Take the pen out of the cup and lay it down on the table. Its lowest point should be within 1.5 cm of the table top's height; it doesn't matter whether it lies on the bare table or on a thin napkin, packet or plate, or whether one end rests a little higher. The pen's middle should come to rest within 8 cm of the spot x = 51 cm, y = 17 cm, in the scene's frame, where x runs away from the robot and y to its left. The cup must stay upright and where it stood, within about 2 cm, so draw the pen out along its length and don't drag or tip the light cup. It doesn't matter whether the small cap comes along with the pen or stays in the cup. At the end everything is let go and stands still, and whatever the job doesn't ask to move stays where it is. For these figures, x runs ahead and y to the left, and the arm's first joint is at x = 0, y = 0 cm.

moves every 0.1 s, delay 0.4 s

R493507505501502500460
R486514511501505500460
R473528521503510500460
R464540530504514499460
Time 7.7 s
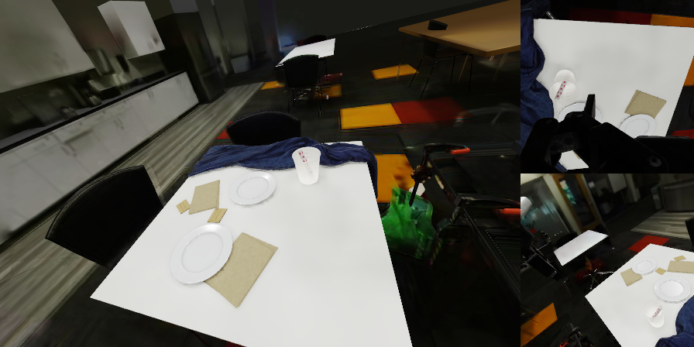C536 R569506357480597486480482404088e694442321

R456553538505518498465
R451561544505521497475
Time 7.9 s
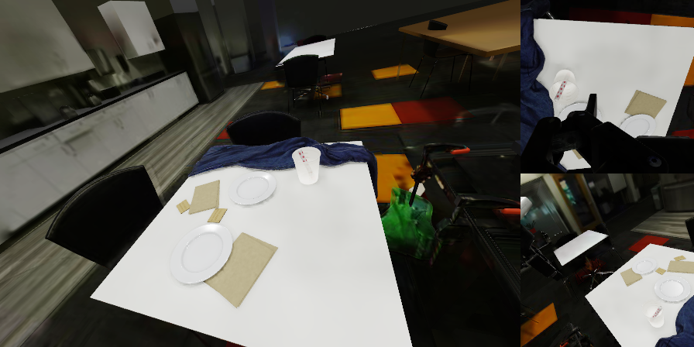C536 R568506357480597486480482404075e693441322

R448567547506522497486
R447570547506523496500
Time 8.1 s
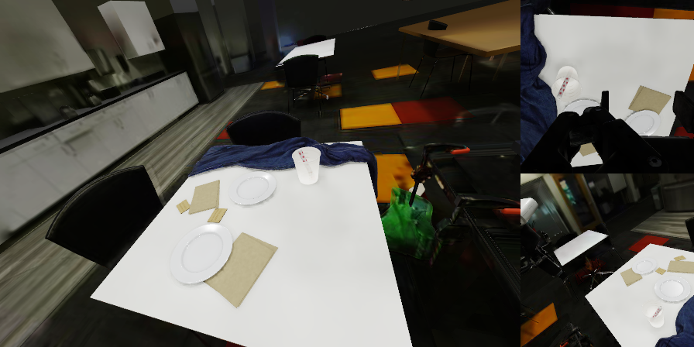C536 R562512361478597489473483405049e688437323

R448573546507522496500
R448572546507522496500
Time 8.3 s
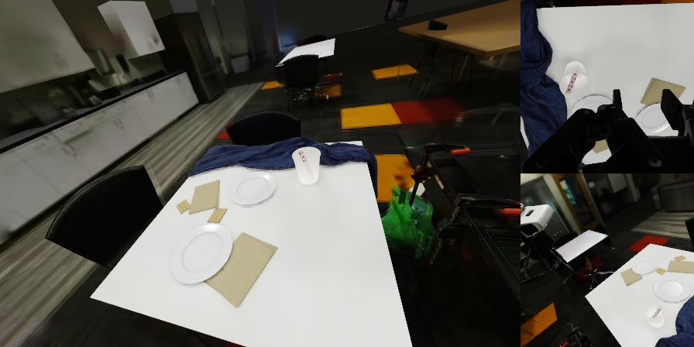C536 R555520367477597493464485408031e678432325

R448573545507522497500
R448574544506523497500
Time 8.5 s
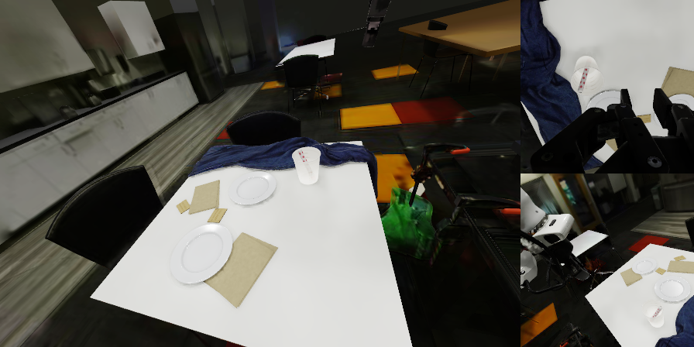C536 R550527371477597497456487411029e669428327

R449578542506523498500
R450580540505522498500
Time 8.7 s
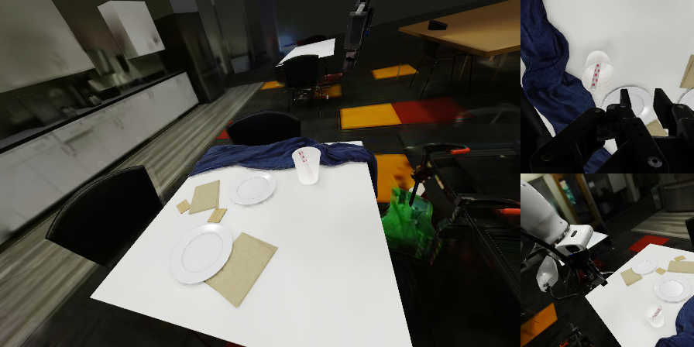C536 R542540378478597504444491417029e652425331

R455576534505520499500
R460571530504518499500
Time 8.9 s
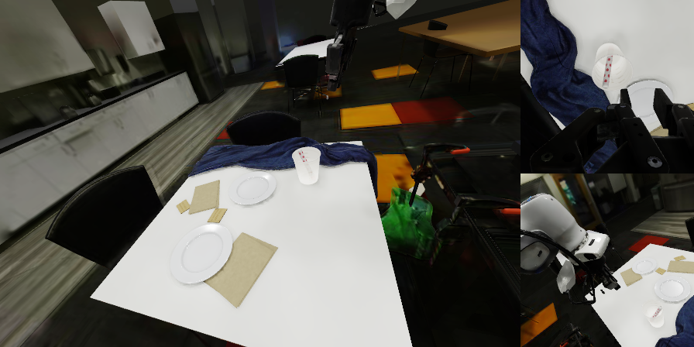C536 R537548383480598508438494422029e641424334

R469557525503515500500
R475544520503512500500
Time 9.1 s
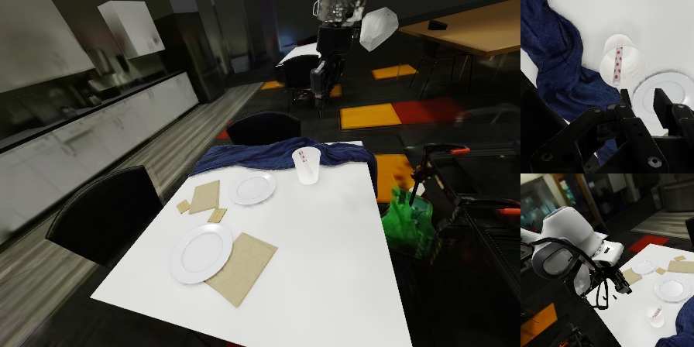C536 R530562389483597514428497431029e623428341

R481528514503509501500
R485516510503506501500
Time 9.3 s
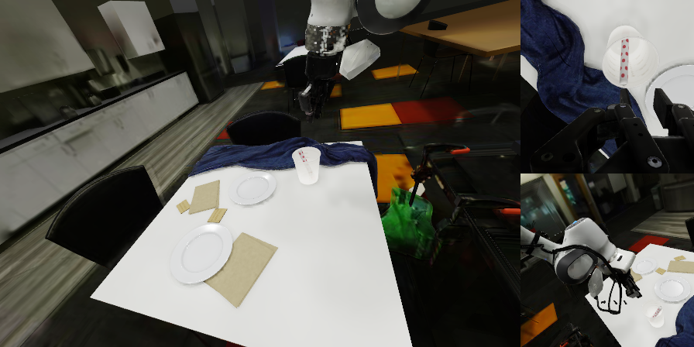C536 R526570392484597517423499436029e614431344

R490507506502504501500
R494502505
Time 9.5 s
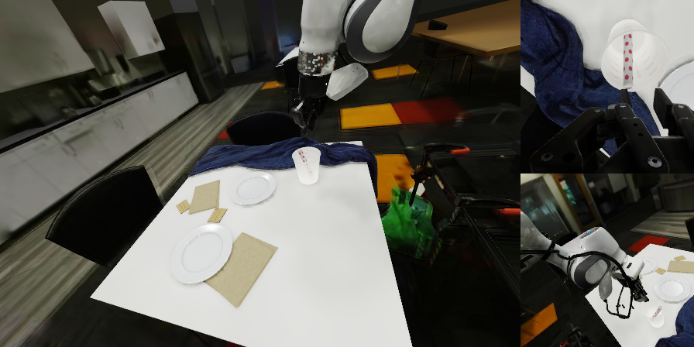C536 R522579395486597519419500442029e604436348

R496499504
R498498504
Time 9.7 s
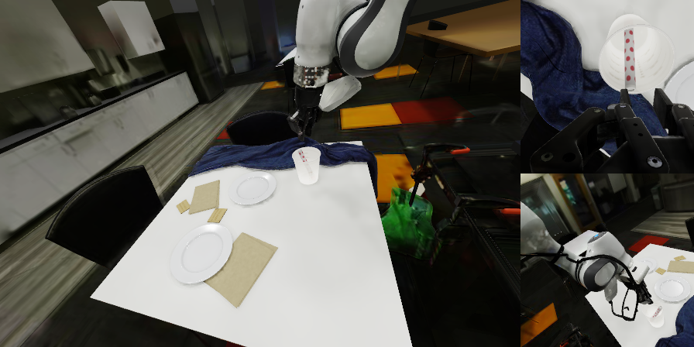C536 R521582396487597520417500444029e601438348

R498499503
R498499502
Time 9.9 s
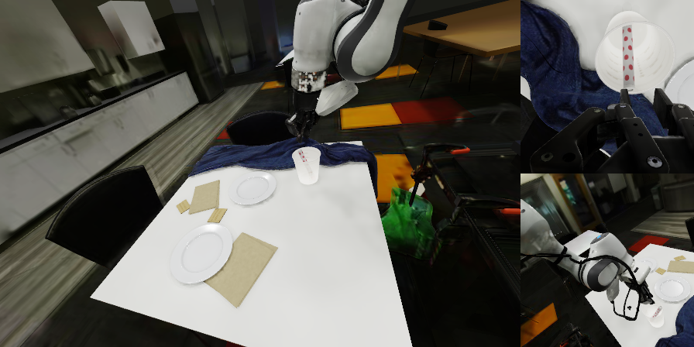C536 R520583396487597520417500445029e600439348

R499499501
hold
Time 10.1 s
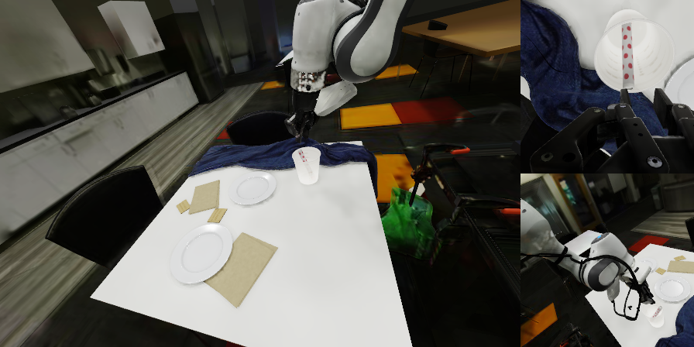C536 R520583397487597521416500445029e600439348

hold
hold
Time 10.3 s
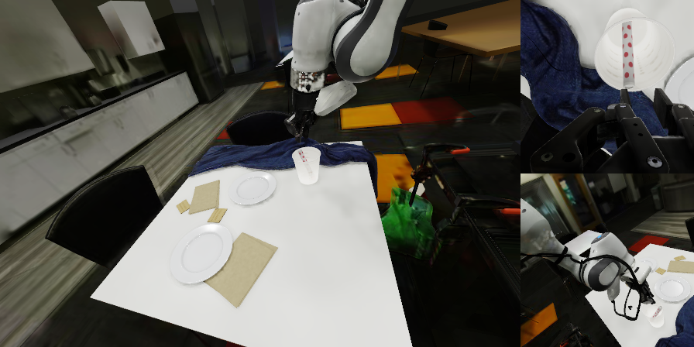C536 R520582397487597521416500445029e600439348

hold
R501510501
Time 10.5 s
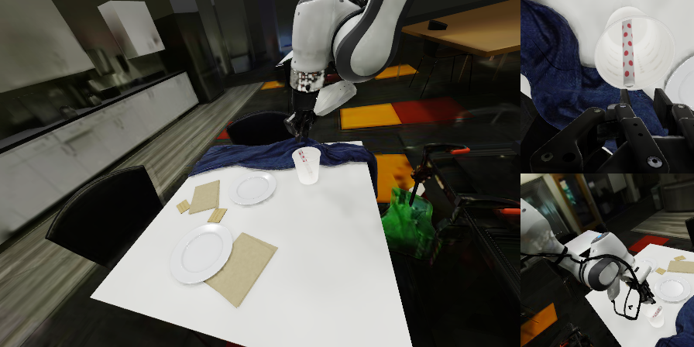C536 R519582397487597521416500446029e600439348

R501520502500502500500
R501531503
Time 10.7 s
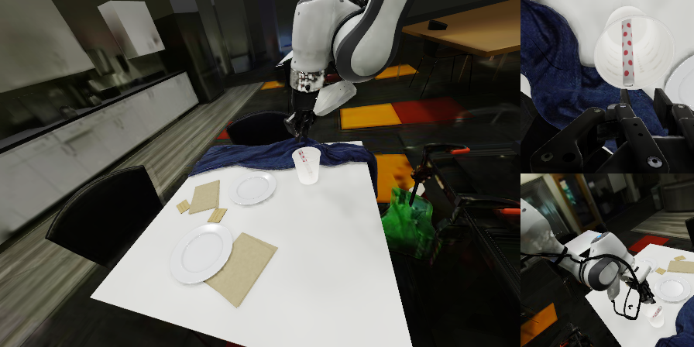C536 R519582397486597522416500446029e600439348

R501539503500503500500
R499540503
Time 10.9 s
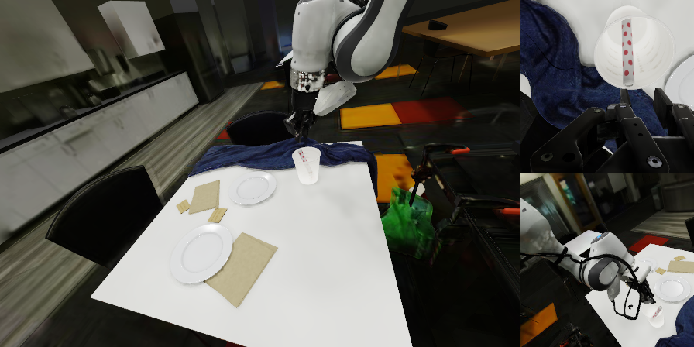C536 R519582397486597522416500446029e599439348

R497538503
R496533503
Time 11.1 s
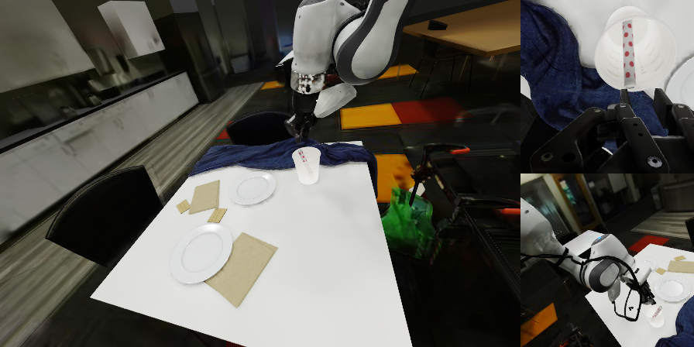C536 R520587397487597522415500447029e597441349

R496528503
R496523503
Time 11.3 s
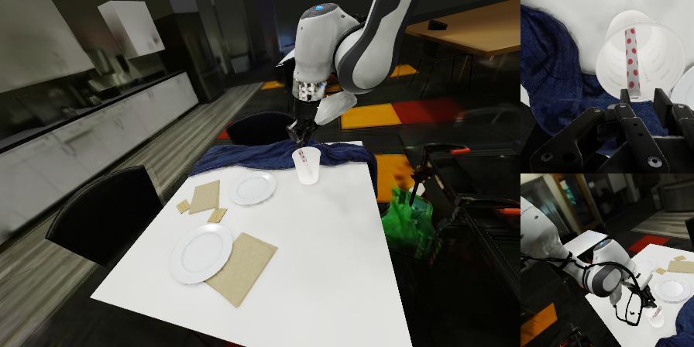C536 R521593398487597522415500448029e593445349

R497519503
R497514502
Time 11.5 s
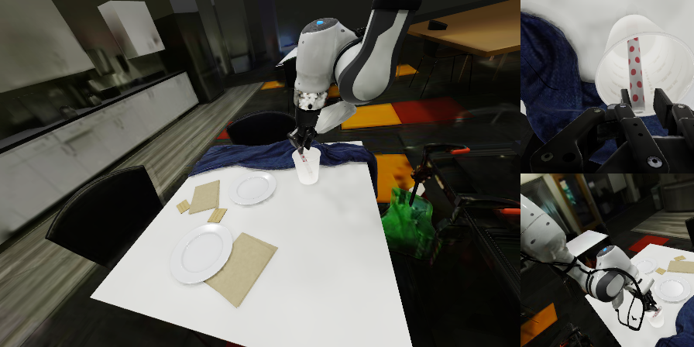C536 R520597398487597522414500448029e590447350

R498509502
R498505501
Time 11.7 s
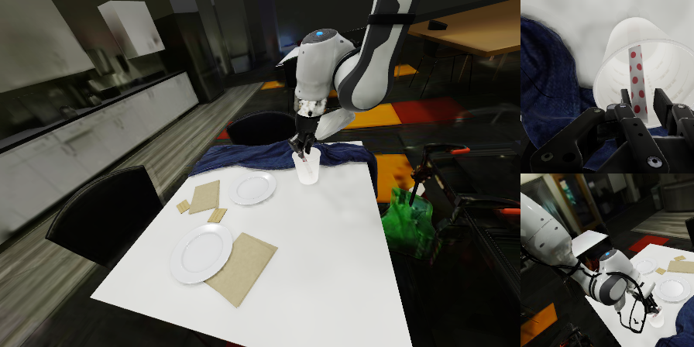C536 R520601398487597522415500448029e587450350

R499502501
hold
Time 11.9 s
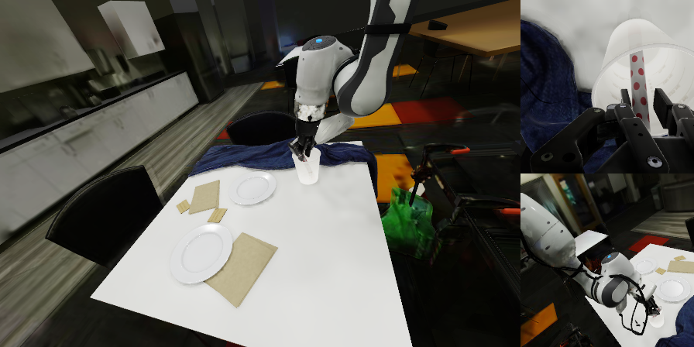C536 R520604398487597522415500448029e585452351

hold
hold
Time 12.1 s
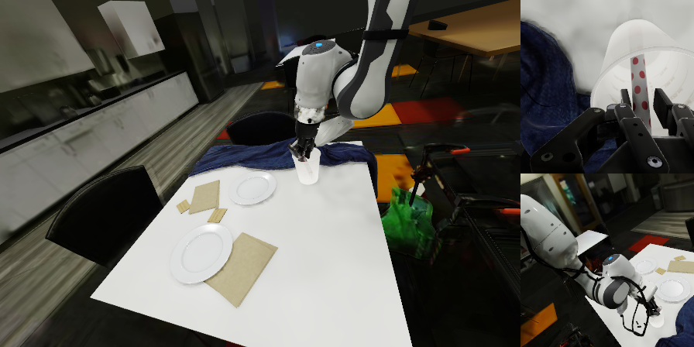C536 R520604398487597522415500448029e585453351

R500500499500501500471
R500500499500501500471
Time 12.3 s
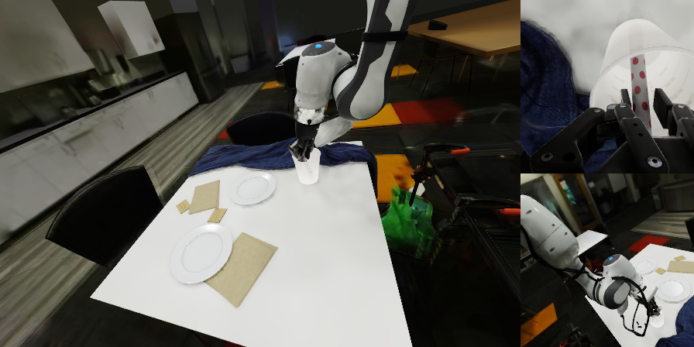C536 R520604399487597522415500448029e585453351

R500500499500501500474
R500500499500501500485
R500501500499501500486
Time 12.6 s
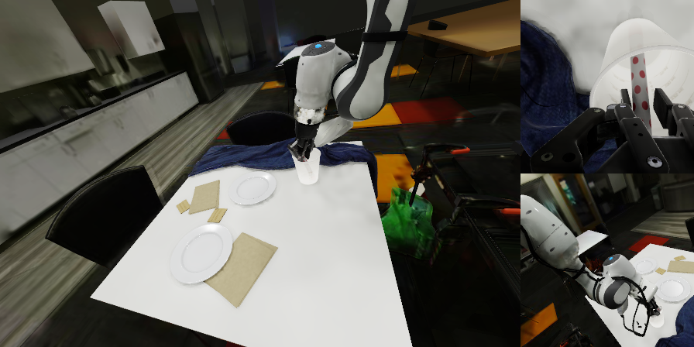C536 R519604399487597522415500448026e585453351

R501500500500500500486
hold
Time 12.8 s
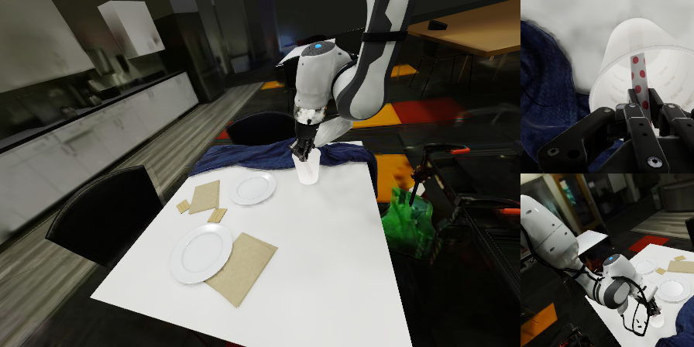C536 R519604398487597522414500448015e585453351

hold
hold
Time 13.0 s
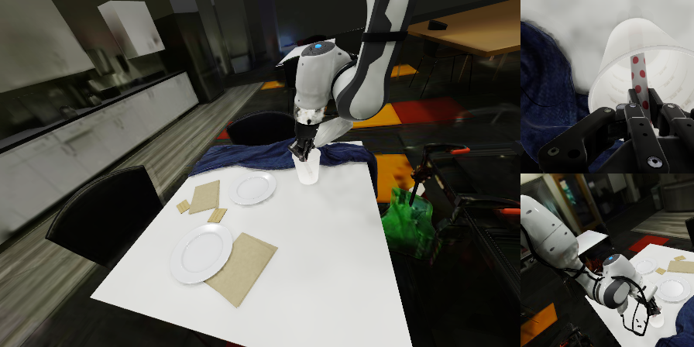C536 R519604398487597522414500449015e584453350

hold
R503494499
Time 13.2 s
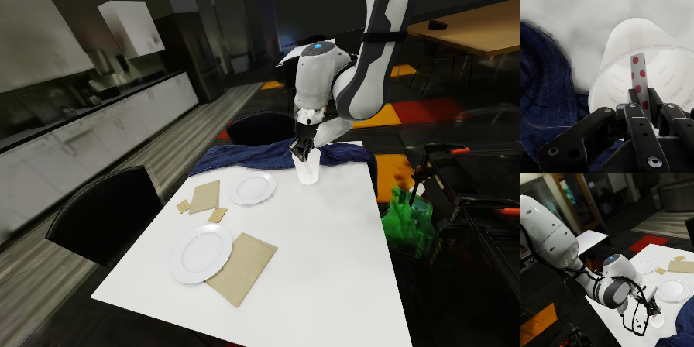C536 R519604399487597523414500449015e585453350

R505488497
R505473497
R505459497
R506441497
R508429497
R510428496499500497490
R511431495498500497490
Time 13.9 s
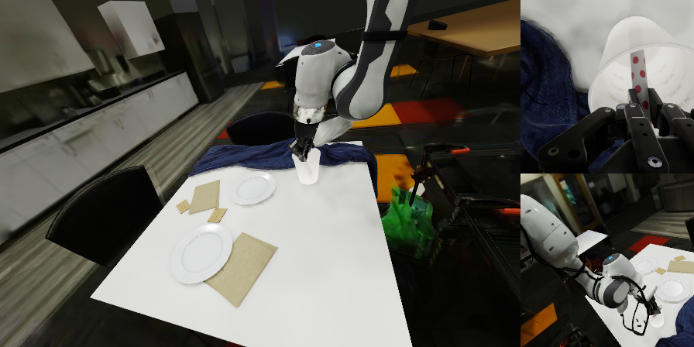C536 R518602399486596523414499449015e586451350

R512447493498499497490
R511461492498499497490
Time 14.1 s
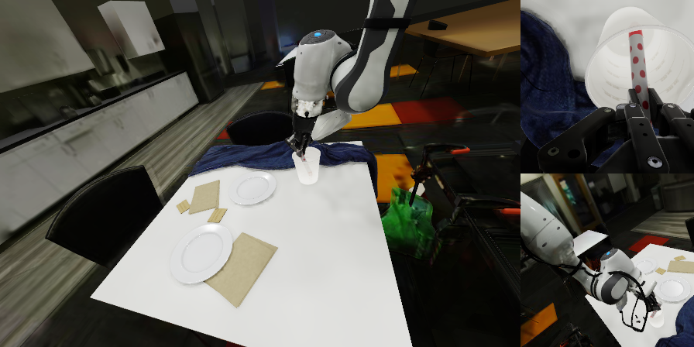C536 R517592400485596524414499449015e591446349

R512477492498499497490
R511488493498499497490
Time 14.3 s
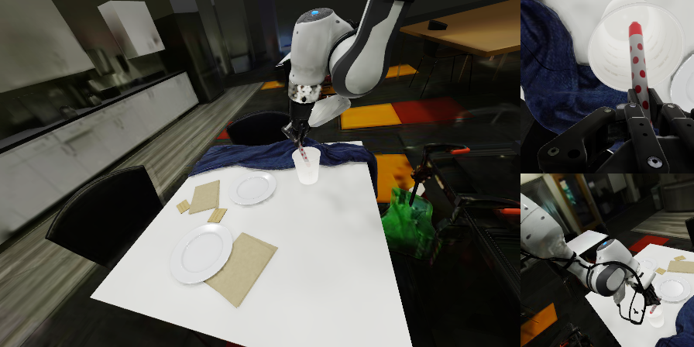C536 R517584401485596524413499450015e596442347

R510493494498499497490
R510495495499498498490
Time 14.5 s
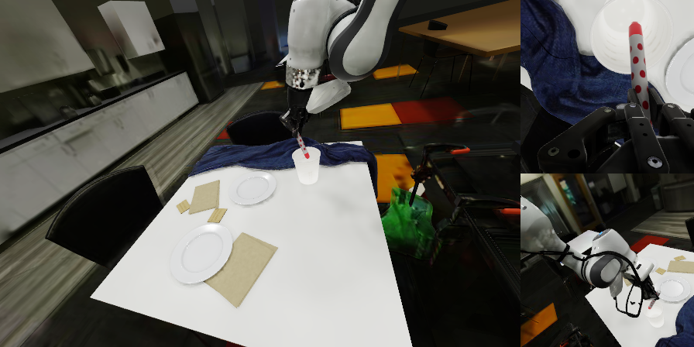C536 R517577400485596524413499450015e601438346

R509495496
R508494497
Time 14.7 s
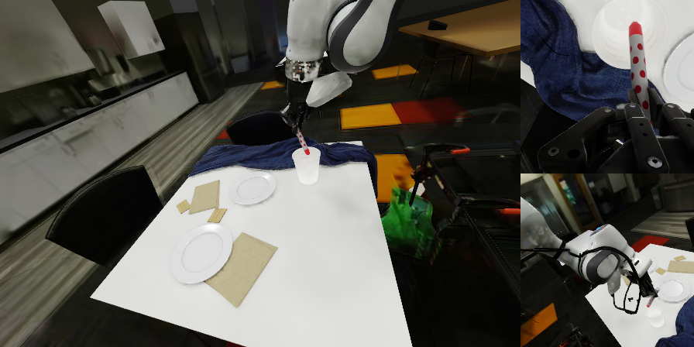C536 R517576400486596524413499450015e602437346

R507493497
R506494499
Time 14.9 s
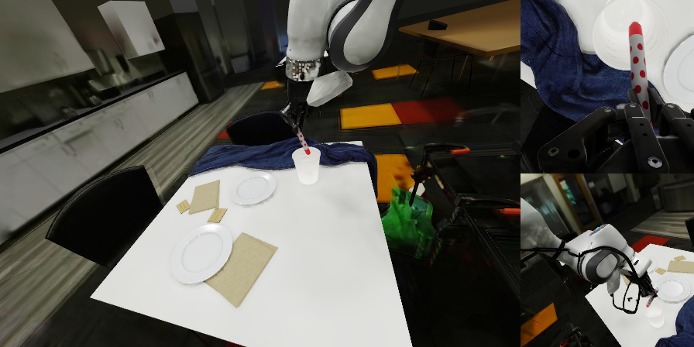C536 R517576399486596523413499450015e602437346

R504495500
R503498500
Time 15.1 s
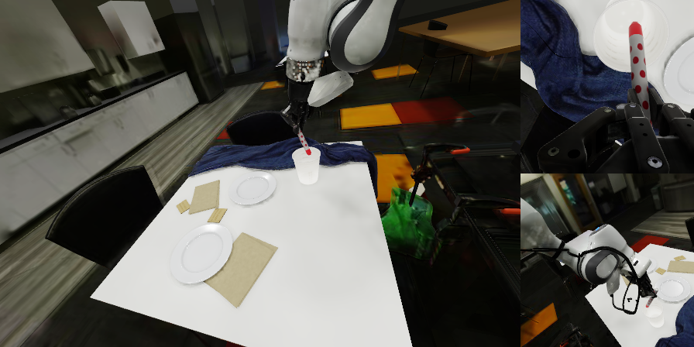C536 R518576399486596523414500449015e603437346

hold
R499502500
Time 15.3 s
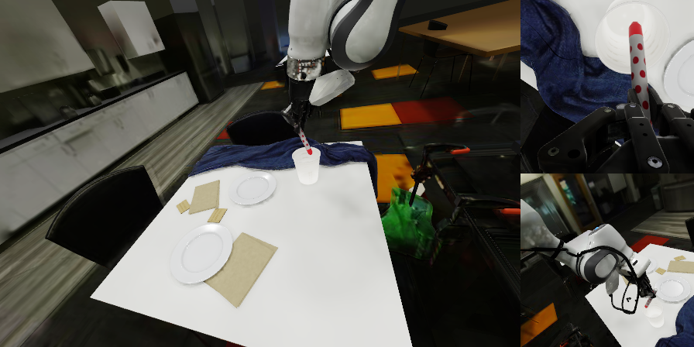C536 R519575398487597522414500449015e604436346

R498502501
R498502501
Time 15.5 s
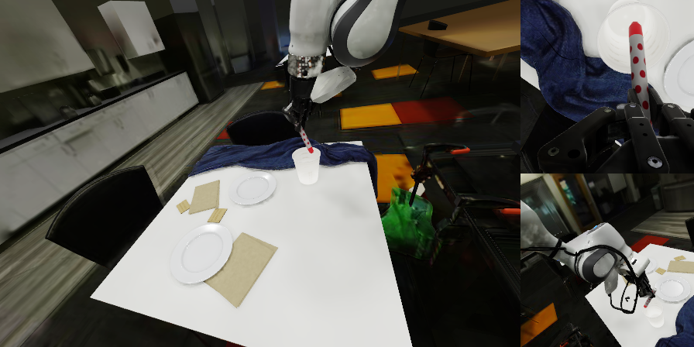C536 R520574398487597522414500449015e605435346

R498502502
R498502502
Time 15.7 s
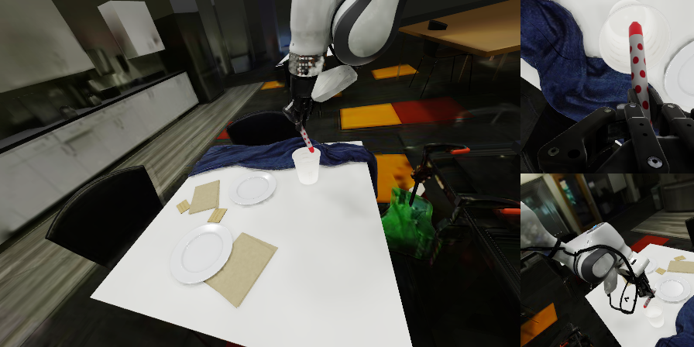C536 R520574398487597522414500448015e605435346

R498502502
R498502502
R498502502
R498502502
R498502502
R498501502
R497500502
R498500502
R498500501
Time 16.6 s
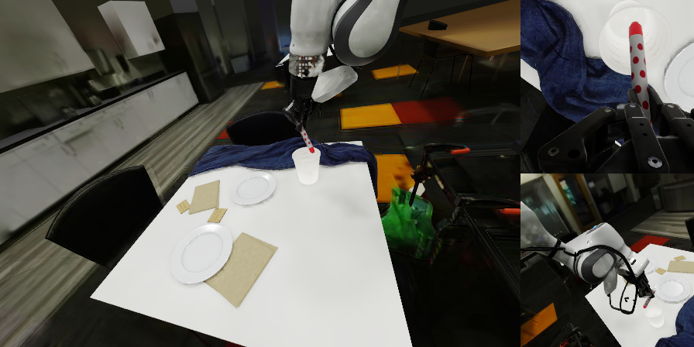C536 R520574398487597522414500448015e605435346

hold
hold
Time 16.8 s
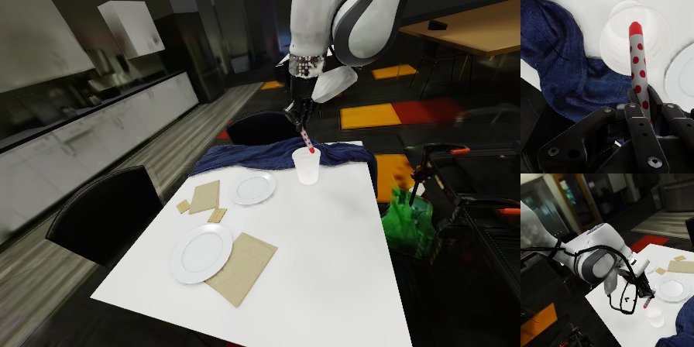C536 R520574398487597522414500448015e605436346

hold
hold
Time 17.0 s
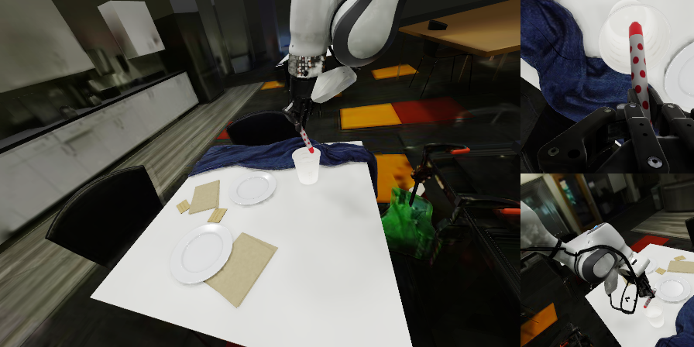C536 R519574399487597522414500448015e604436346

R499494489496502498490
R497488478493503497490
R495486455487504494490
R493484436482504492490
R493488423479504491490
R494493418478504491490
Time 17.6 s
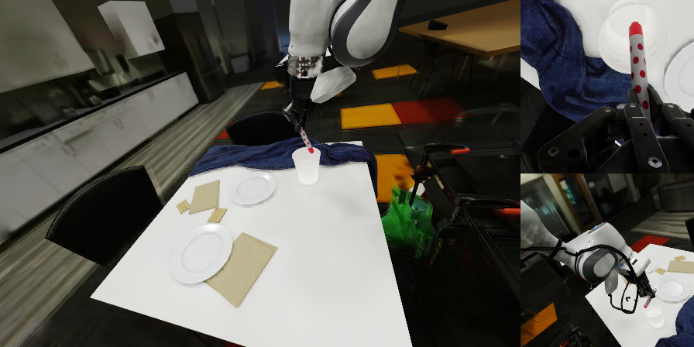C536 R519574397488597521414500450015e604436346

R495502419477504491490
R495509421477504491490
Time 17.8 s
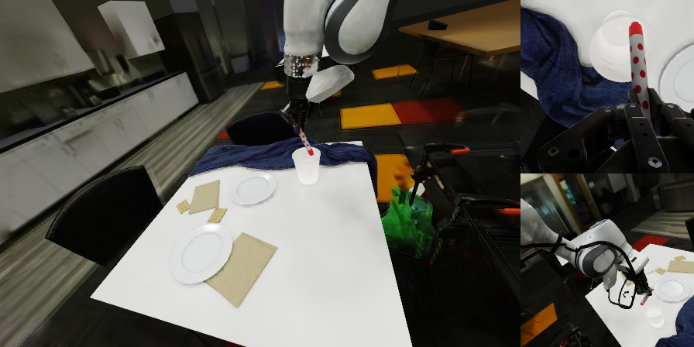C536 R517574390492599514412500453015e605435345

R494519424477504491490
R492527426477504491490
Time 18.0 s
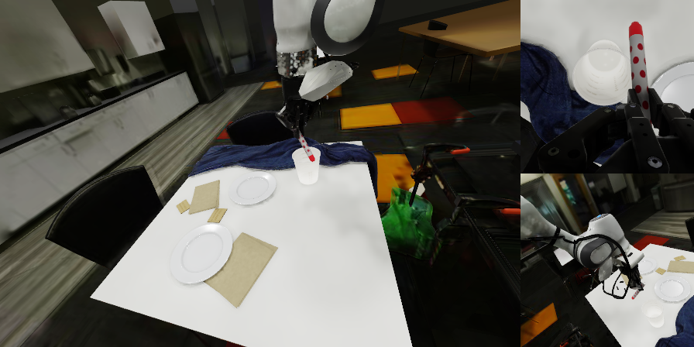C536 R515572375498600502410499456015e605435343

R490536429476504490490
R489542432476504490490
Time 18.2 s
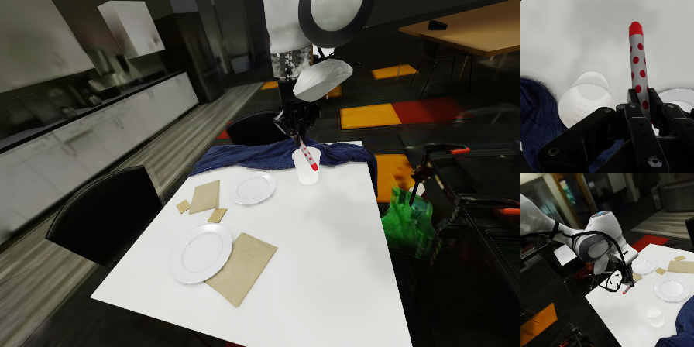C536 R515573366501600494409498458015e604435342

R489551439476505490490
R489557444475505491490
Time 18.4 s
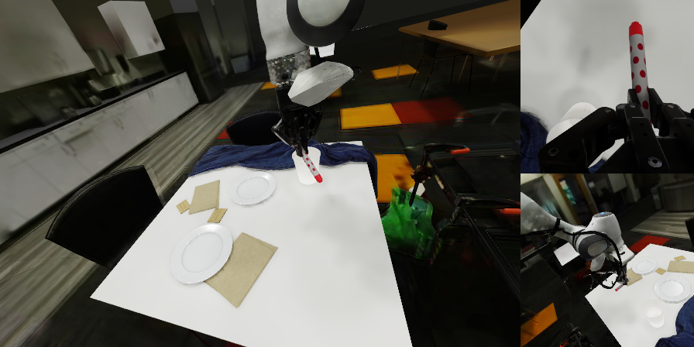C536 R514577353506598481408498462015e600438342

R490563454475505491490
R490567462475505492490
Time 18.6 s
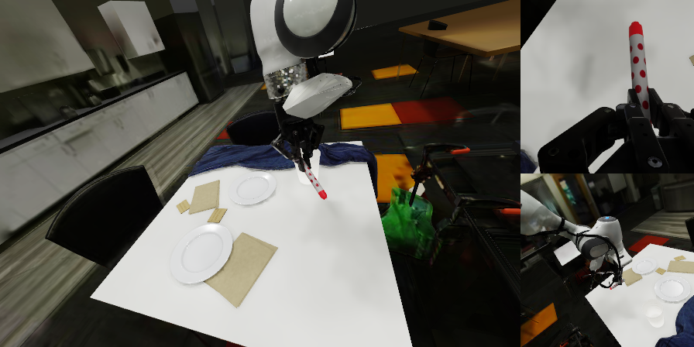C536 R513581345509596473407499463015e596441343

R490562474478505493490
R490556482480505494490
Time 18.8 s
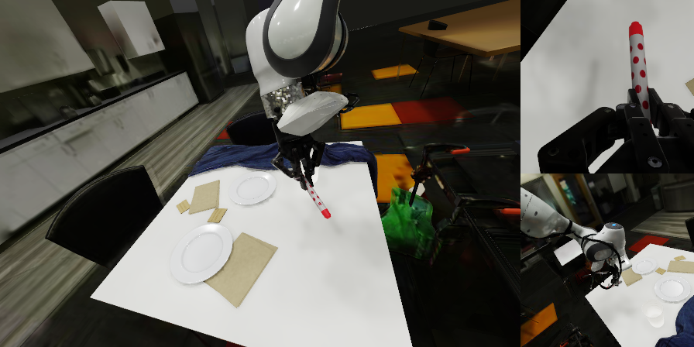C536 R513591335514591460406500467015e588448345

R491545487485503496490
R491535490489502499490
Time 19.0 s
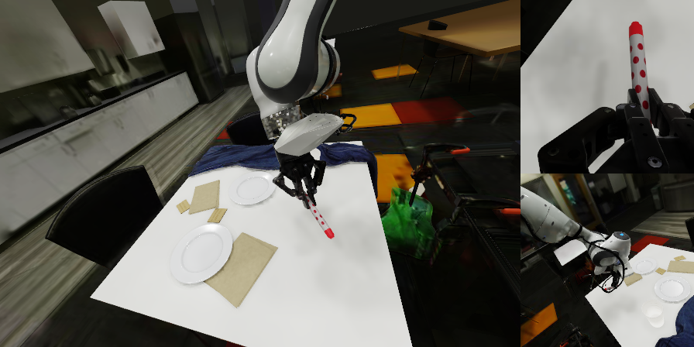C536 R513598331516587453405501469015e583454348

R491526490493501500490
R493519490494501501490
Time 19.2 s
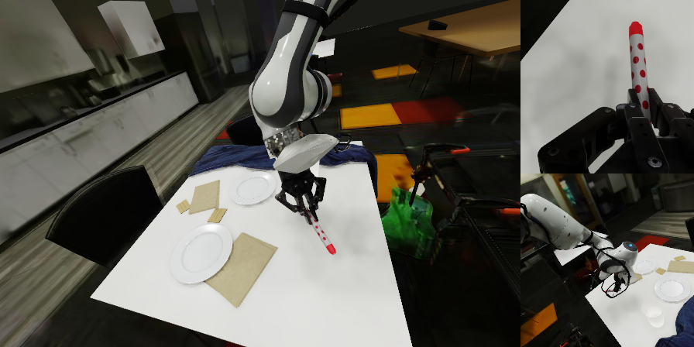C536 R512608329518582446404502471015e578463351

R494512490495500501490
R496507492496500501490
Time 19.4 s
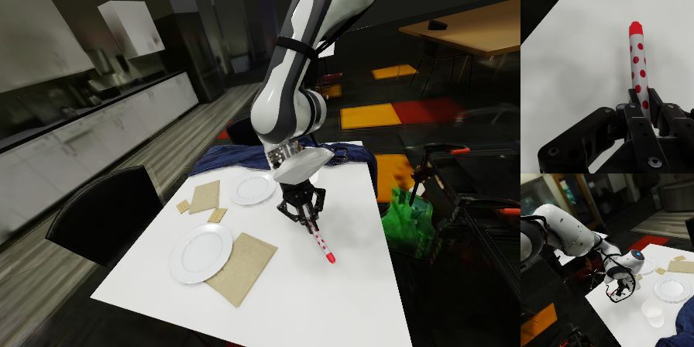C536 R512615329519579442404503472015e574470354

R497503493496500501490
R498501493497500501490
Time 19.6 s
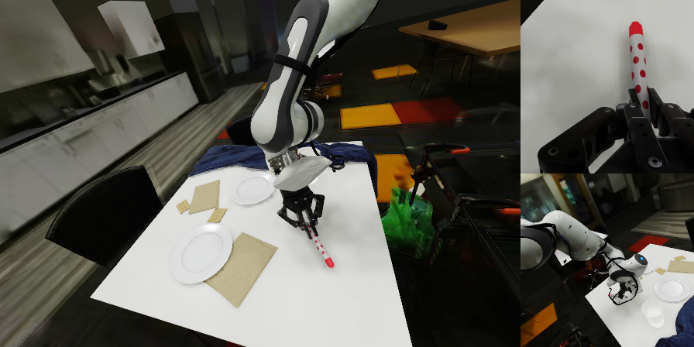C536 R511619328519578441404502472015e573474355

R499500493497500501490
R500500493497501501490
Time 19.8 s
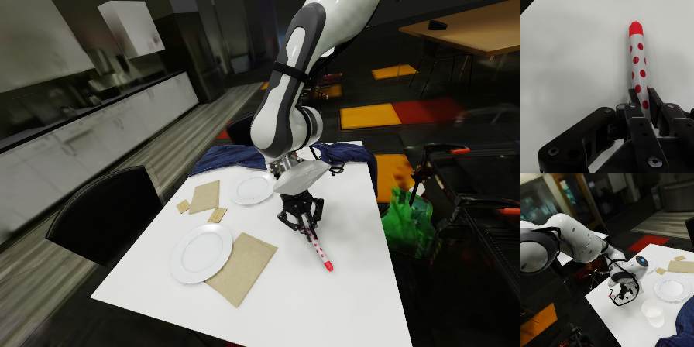C536 R511621328519578440404502472015e572476355

R500500493497501501490
R500500493497501501490
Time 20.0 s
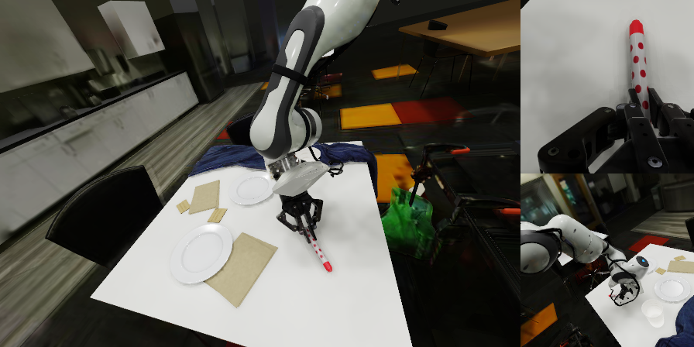C536 R510621328519578440404502472015e572476355

R500500494
R500499496
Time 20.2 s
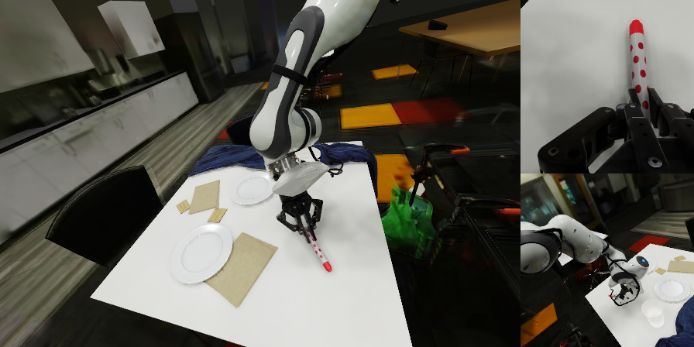C536 R510621328519578440404502472015e572476355

R500499498
hold
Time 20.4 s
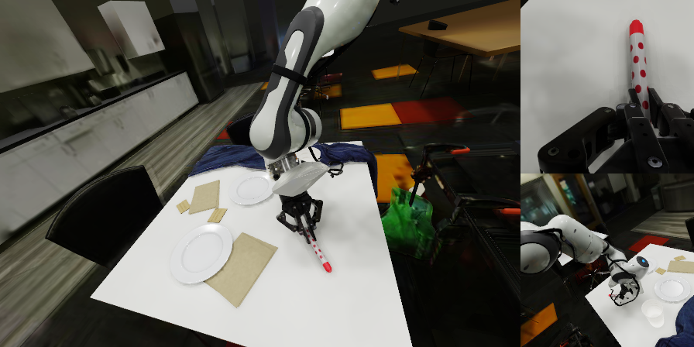C536 R510621327518577439404501473015e572476355

hold
R501498501500499500540
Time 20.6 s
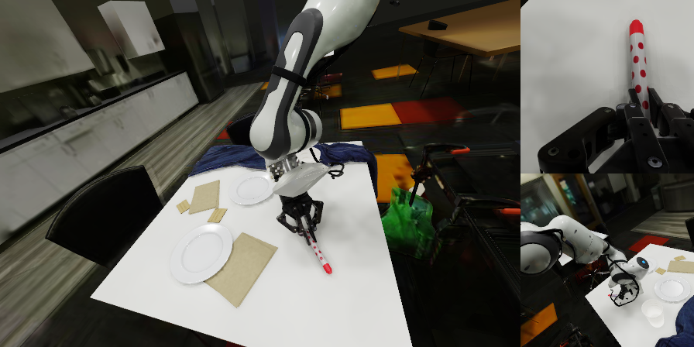C536 R510621326518577438404500473015e572477355

R500496502500499500540
R500494503500499499540
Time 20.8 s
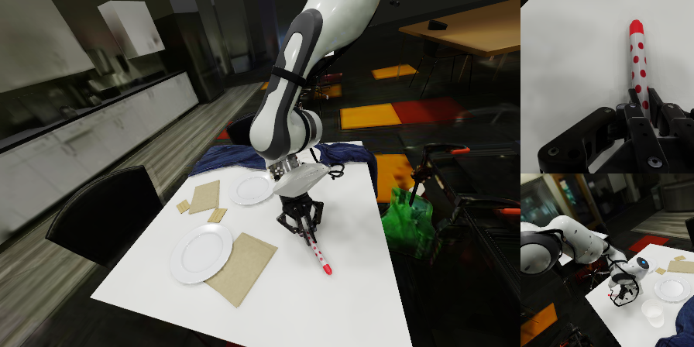C536 R510621326517577438404500473015e572477355

R499492505500500499540
R498482510500500499540
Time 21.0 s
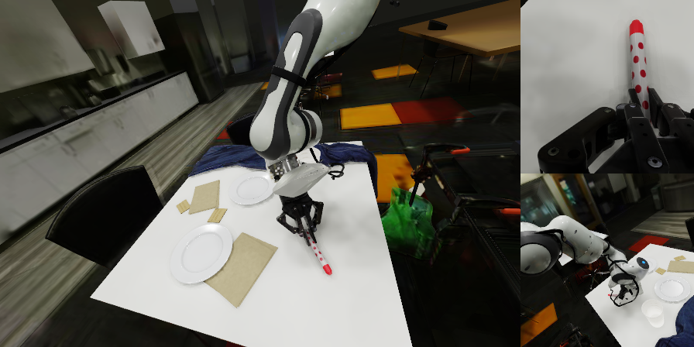C536 R510621326517576438404500473021e572477355

R498473516501500499540
R498455520501500499533
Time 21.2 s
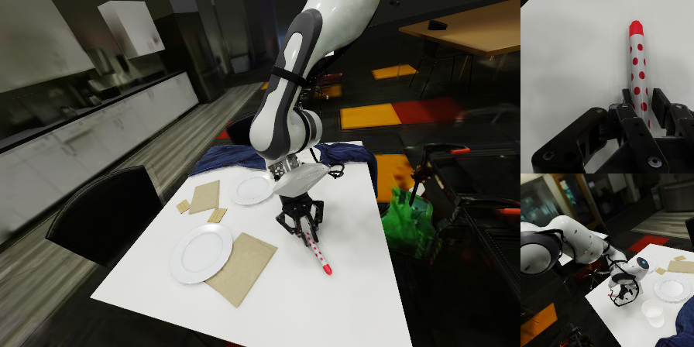C536 R510621326518576438404500473036e572477355

R499440523501500499523
R501429521502500499513
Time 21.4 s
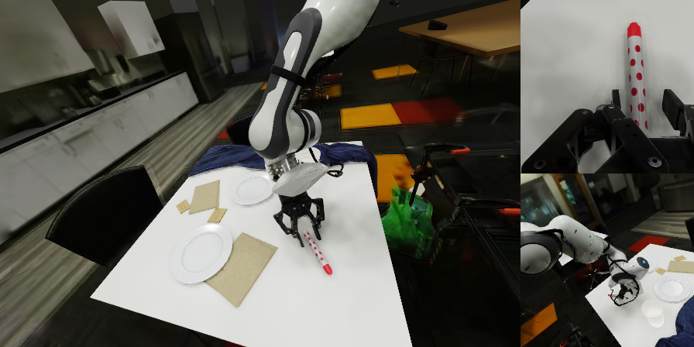C536 R509620326518576437404499473061e572476355

R504424519503500498500
R509439513503501497500
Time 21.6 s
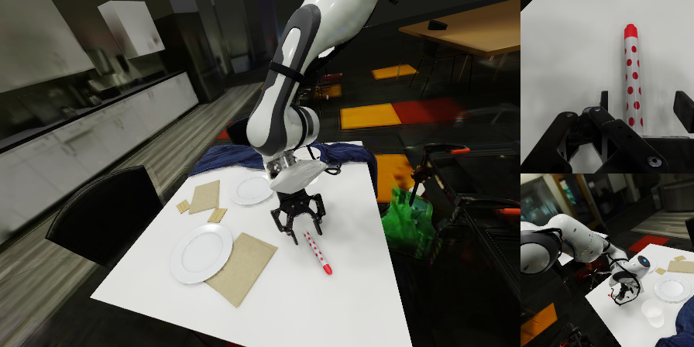C536 R508617328517576437404499473075e573474356

R513457509504500497500
R516478506504500497500
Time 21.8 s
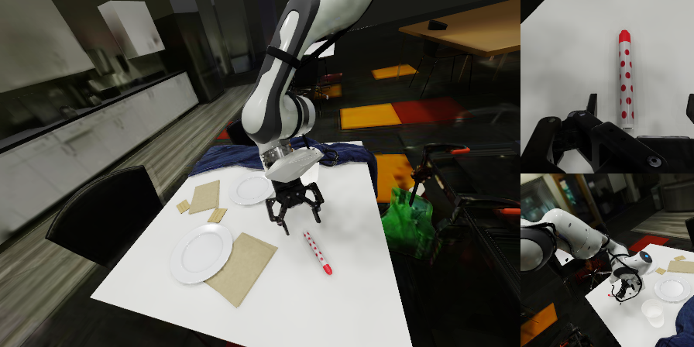C536 R506608330517575436404497472089e575470356

R516492505504500496500
R515499505504501496500
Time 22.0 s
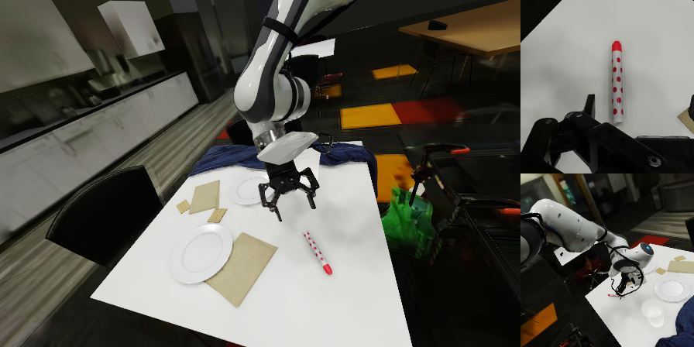C536 R504597332516575435404497472089e578464355

R513500506503501496500
R511499507504501497500
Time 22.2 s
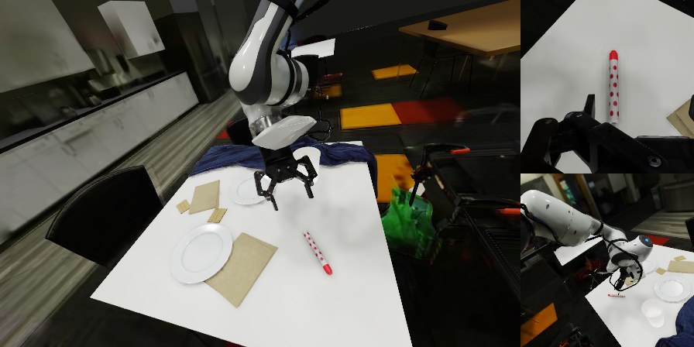C536 R504592333516575436404496472089e580461355

R509498507504501497500
R508497506503500498500
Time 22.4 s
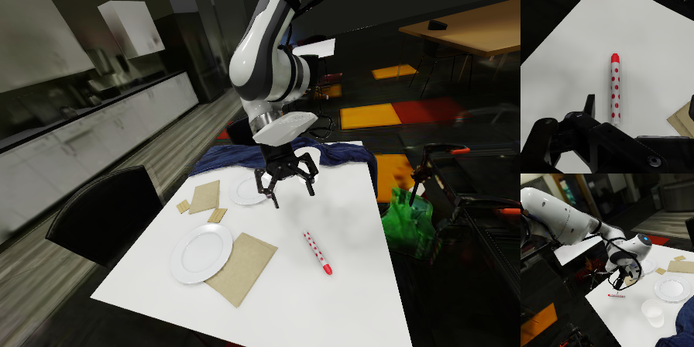C536 R505592332516575436404497472089e580460354

R505497504
R503497502
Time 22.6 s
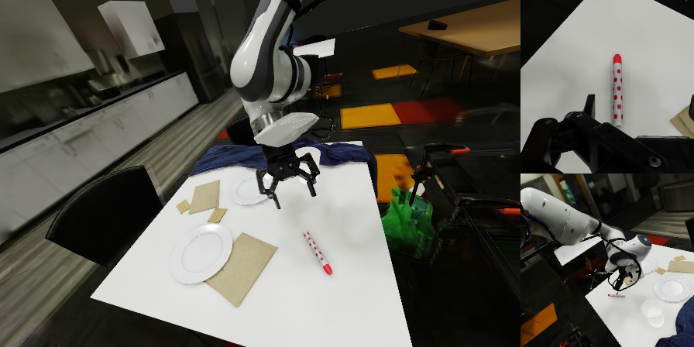C536 R506592333517575436404498472089e580460354

hold
hold
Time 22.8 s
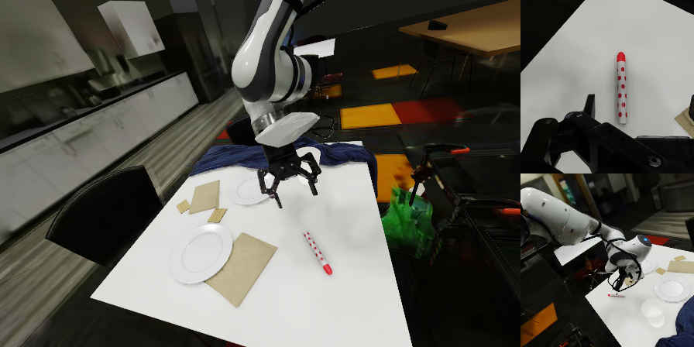C536 R507592333518576437404500473089e581459354

hold
R499502500
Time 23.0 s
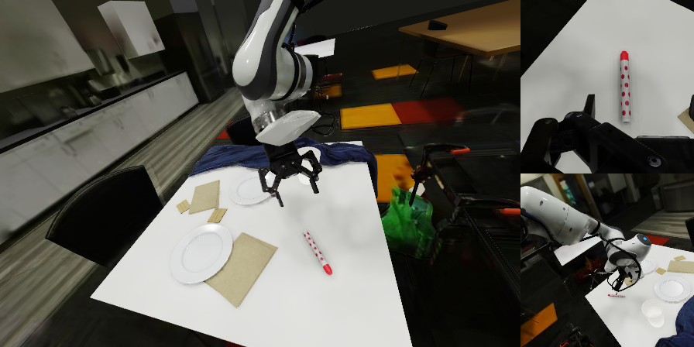C536 R508591334518576438404500472089e581459354

R499502500
R498502500
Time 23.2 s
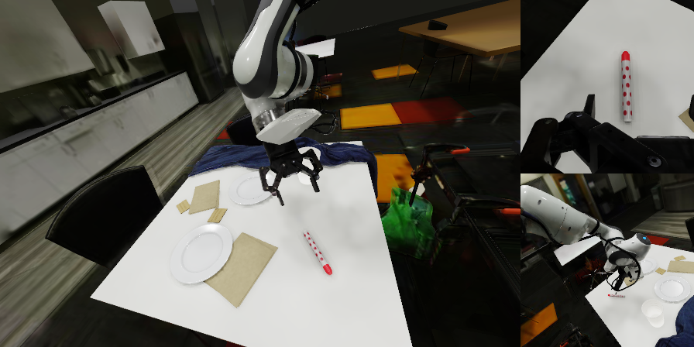C536 R508591334518576438404500472089e582458354

R498502500
R498502500
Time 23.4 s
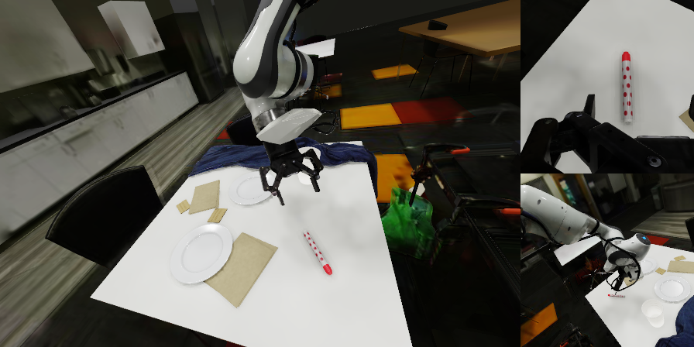C536 R508591334518576438404501472089e582458354

R498502500
R498502500
R498502500
R498502500
R498502500
R498502500
R498502500
R498502500
R498502500
R498501500
R498501500
R498500500
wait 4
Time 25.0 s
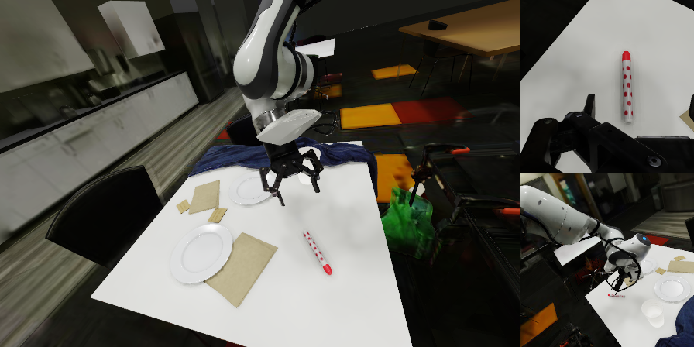C536 R508591334518576438404501473089e581458354

hold
hold
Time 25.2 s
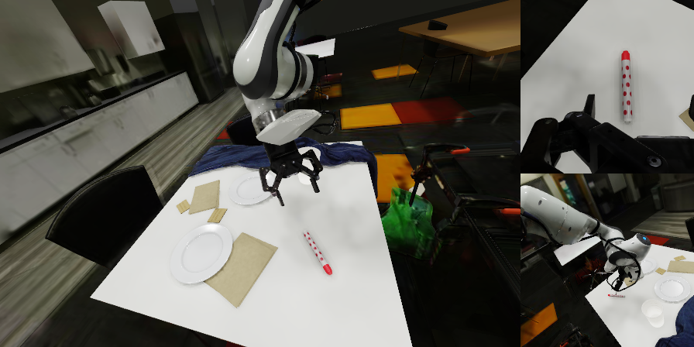C536 R508591334518576438404500473089e581458354

hold
hold
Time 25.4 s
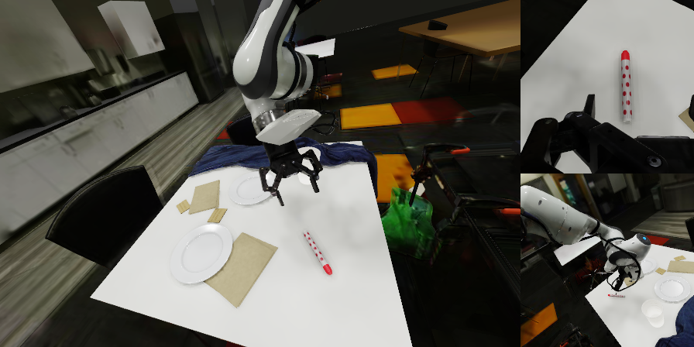C536 R508591334518576438404500472089e581458354

hold
hold
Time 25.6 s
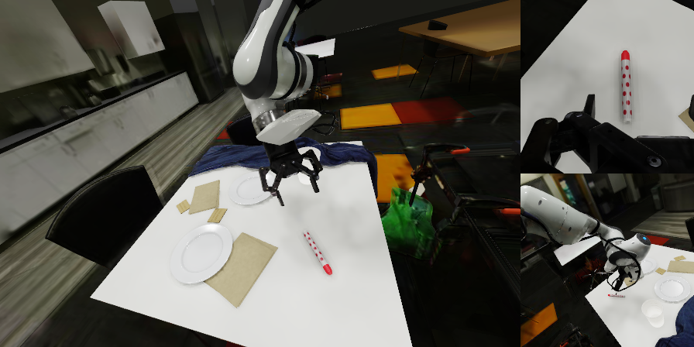C536 R508591334518576438404500472089e581458354

hold
hold
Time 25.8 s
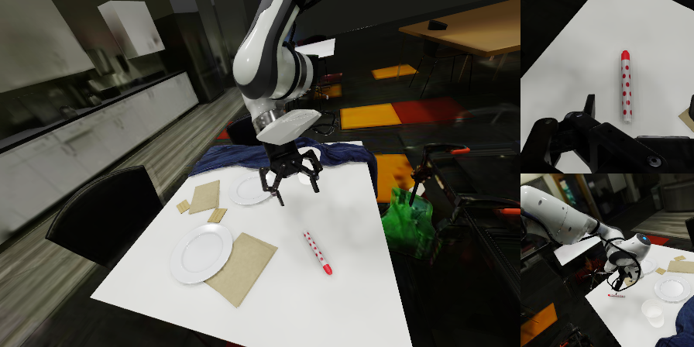C536 R508591334518576438404500472089e581458354

hold
hold
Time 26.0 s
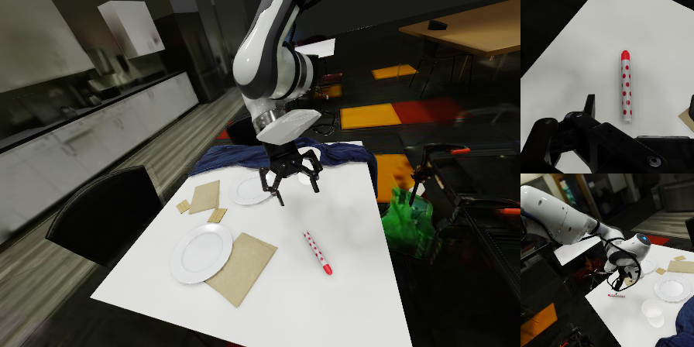C536 R508591334518576438404500472089e581458354

hold
hold
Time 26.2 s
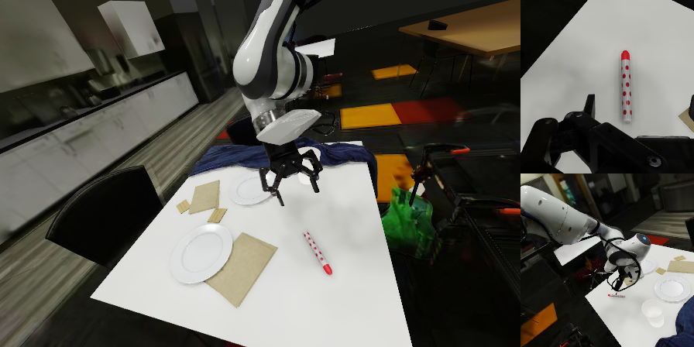C536 R508591334518576438404500472089e581458354

done
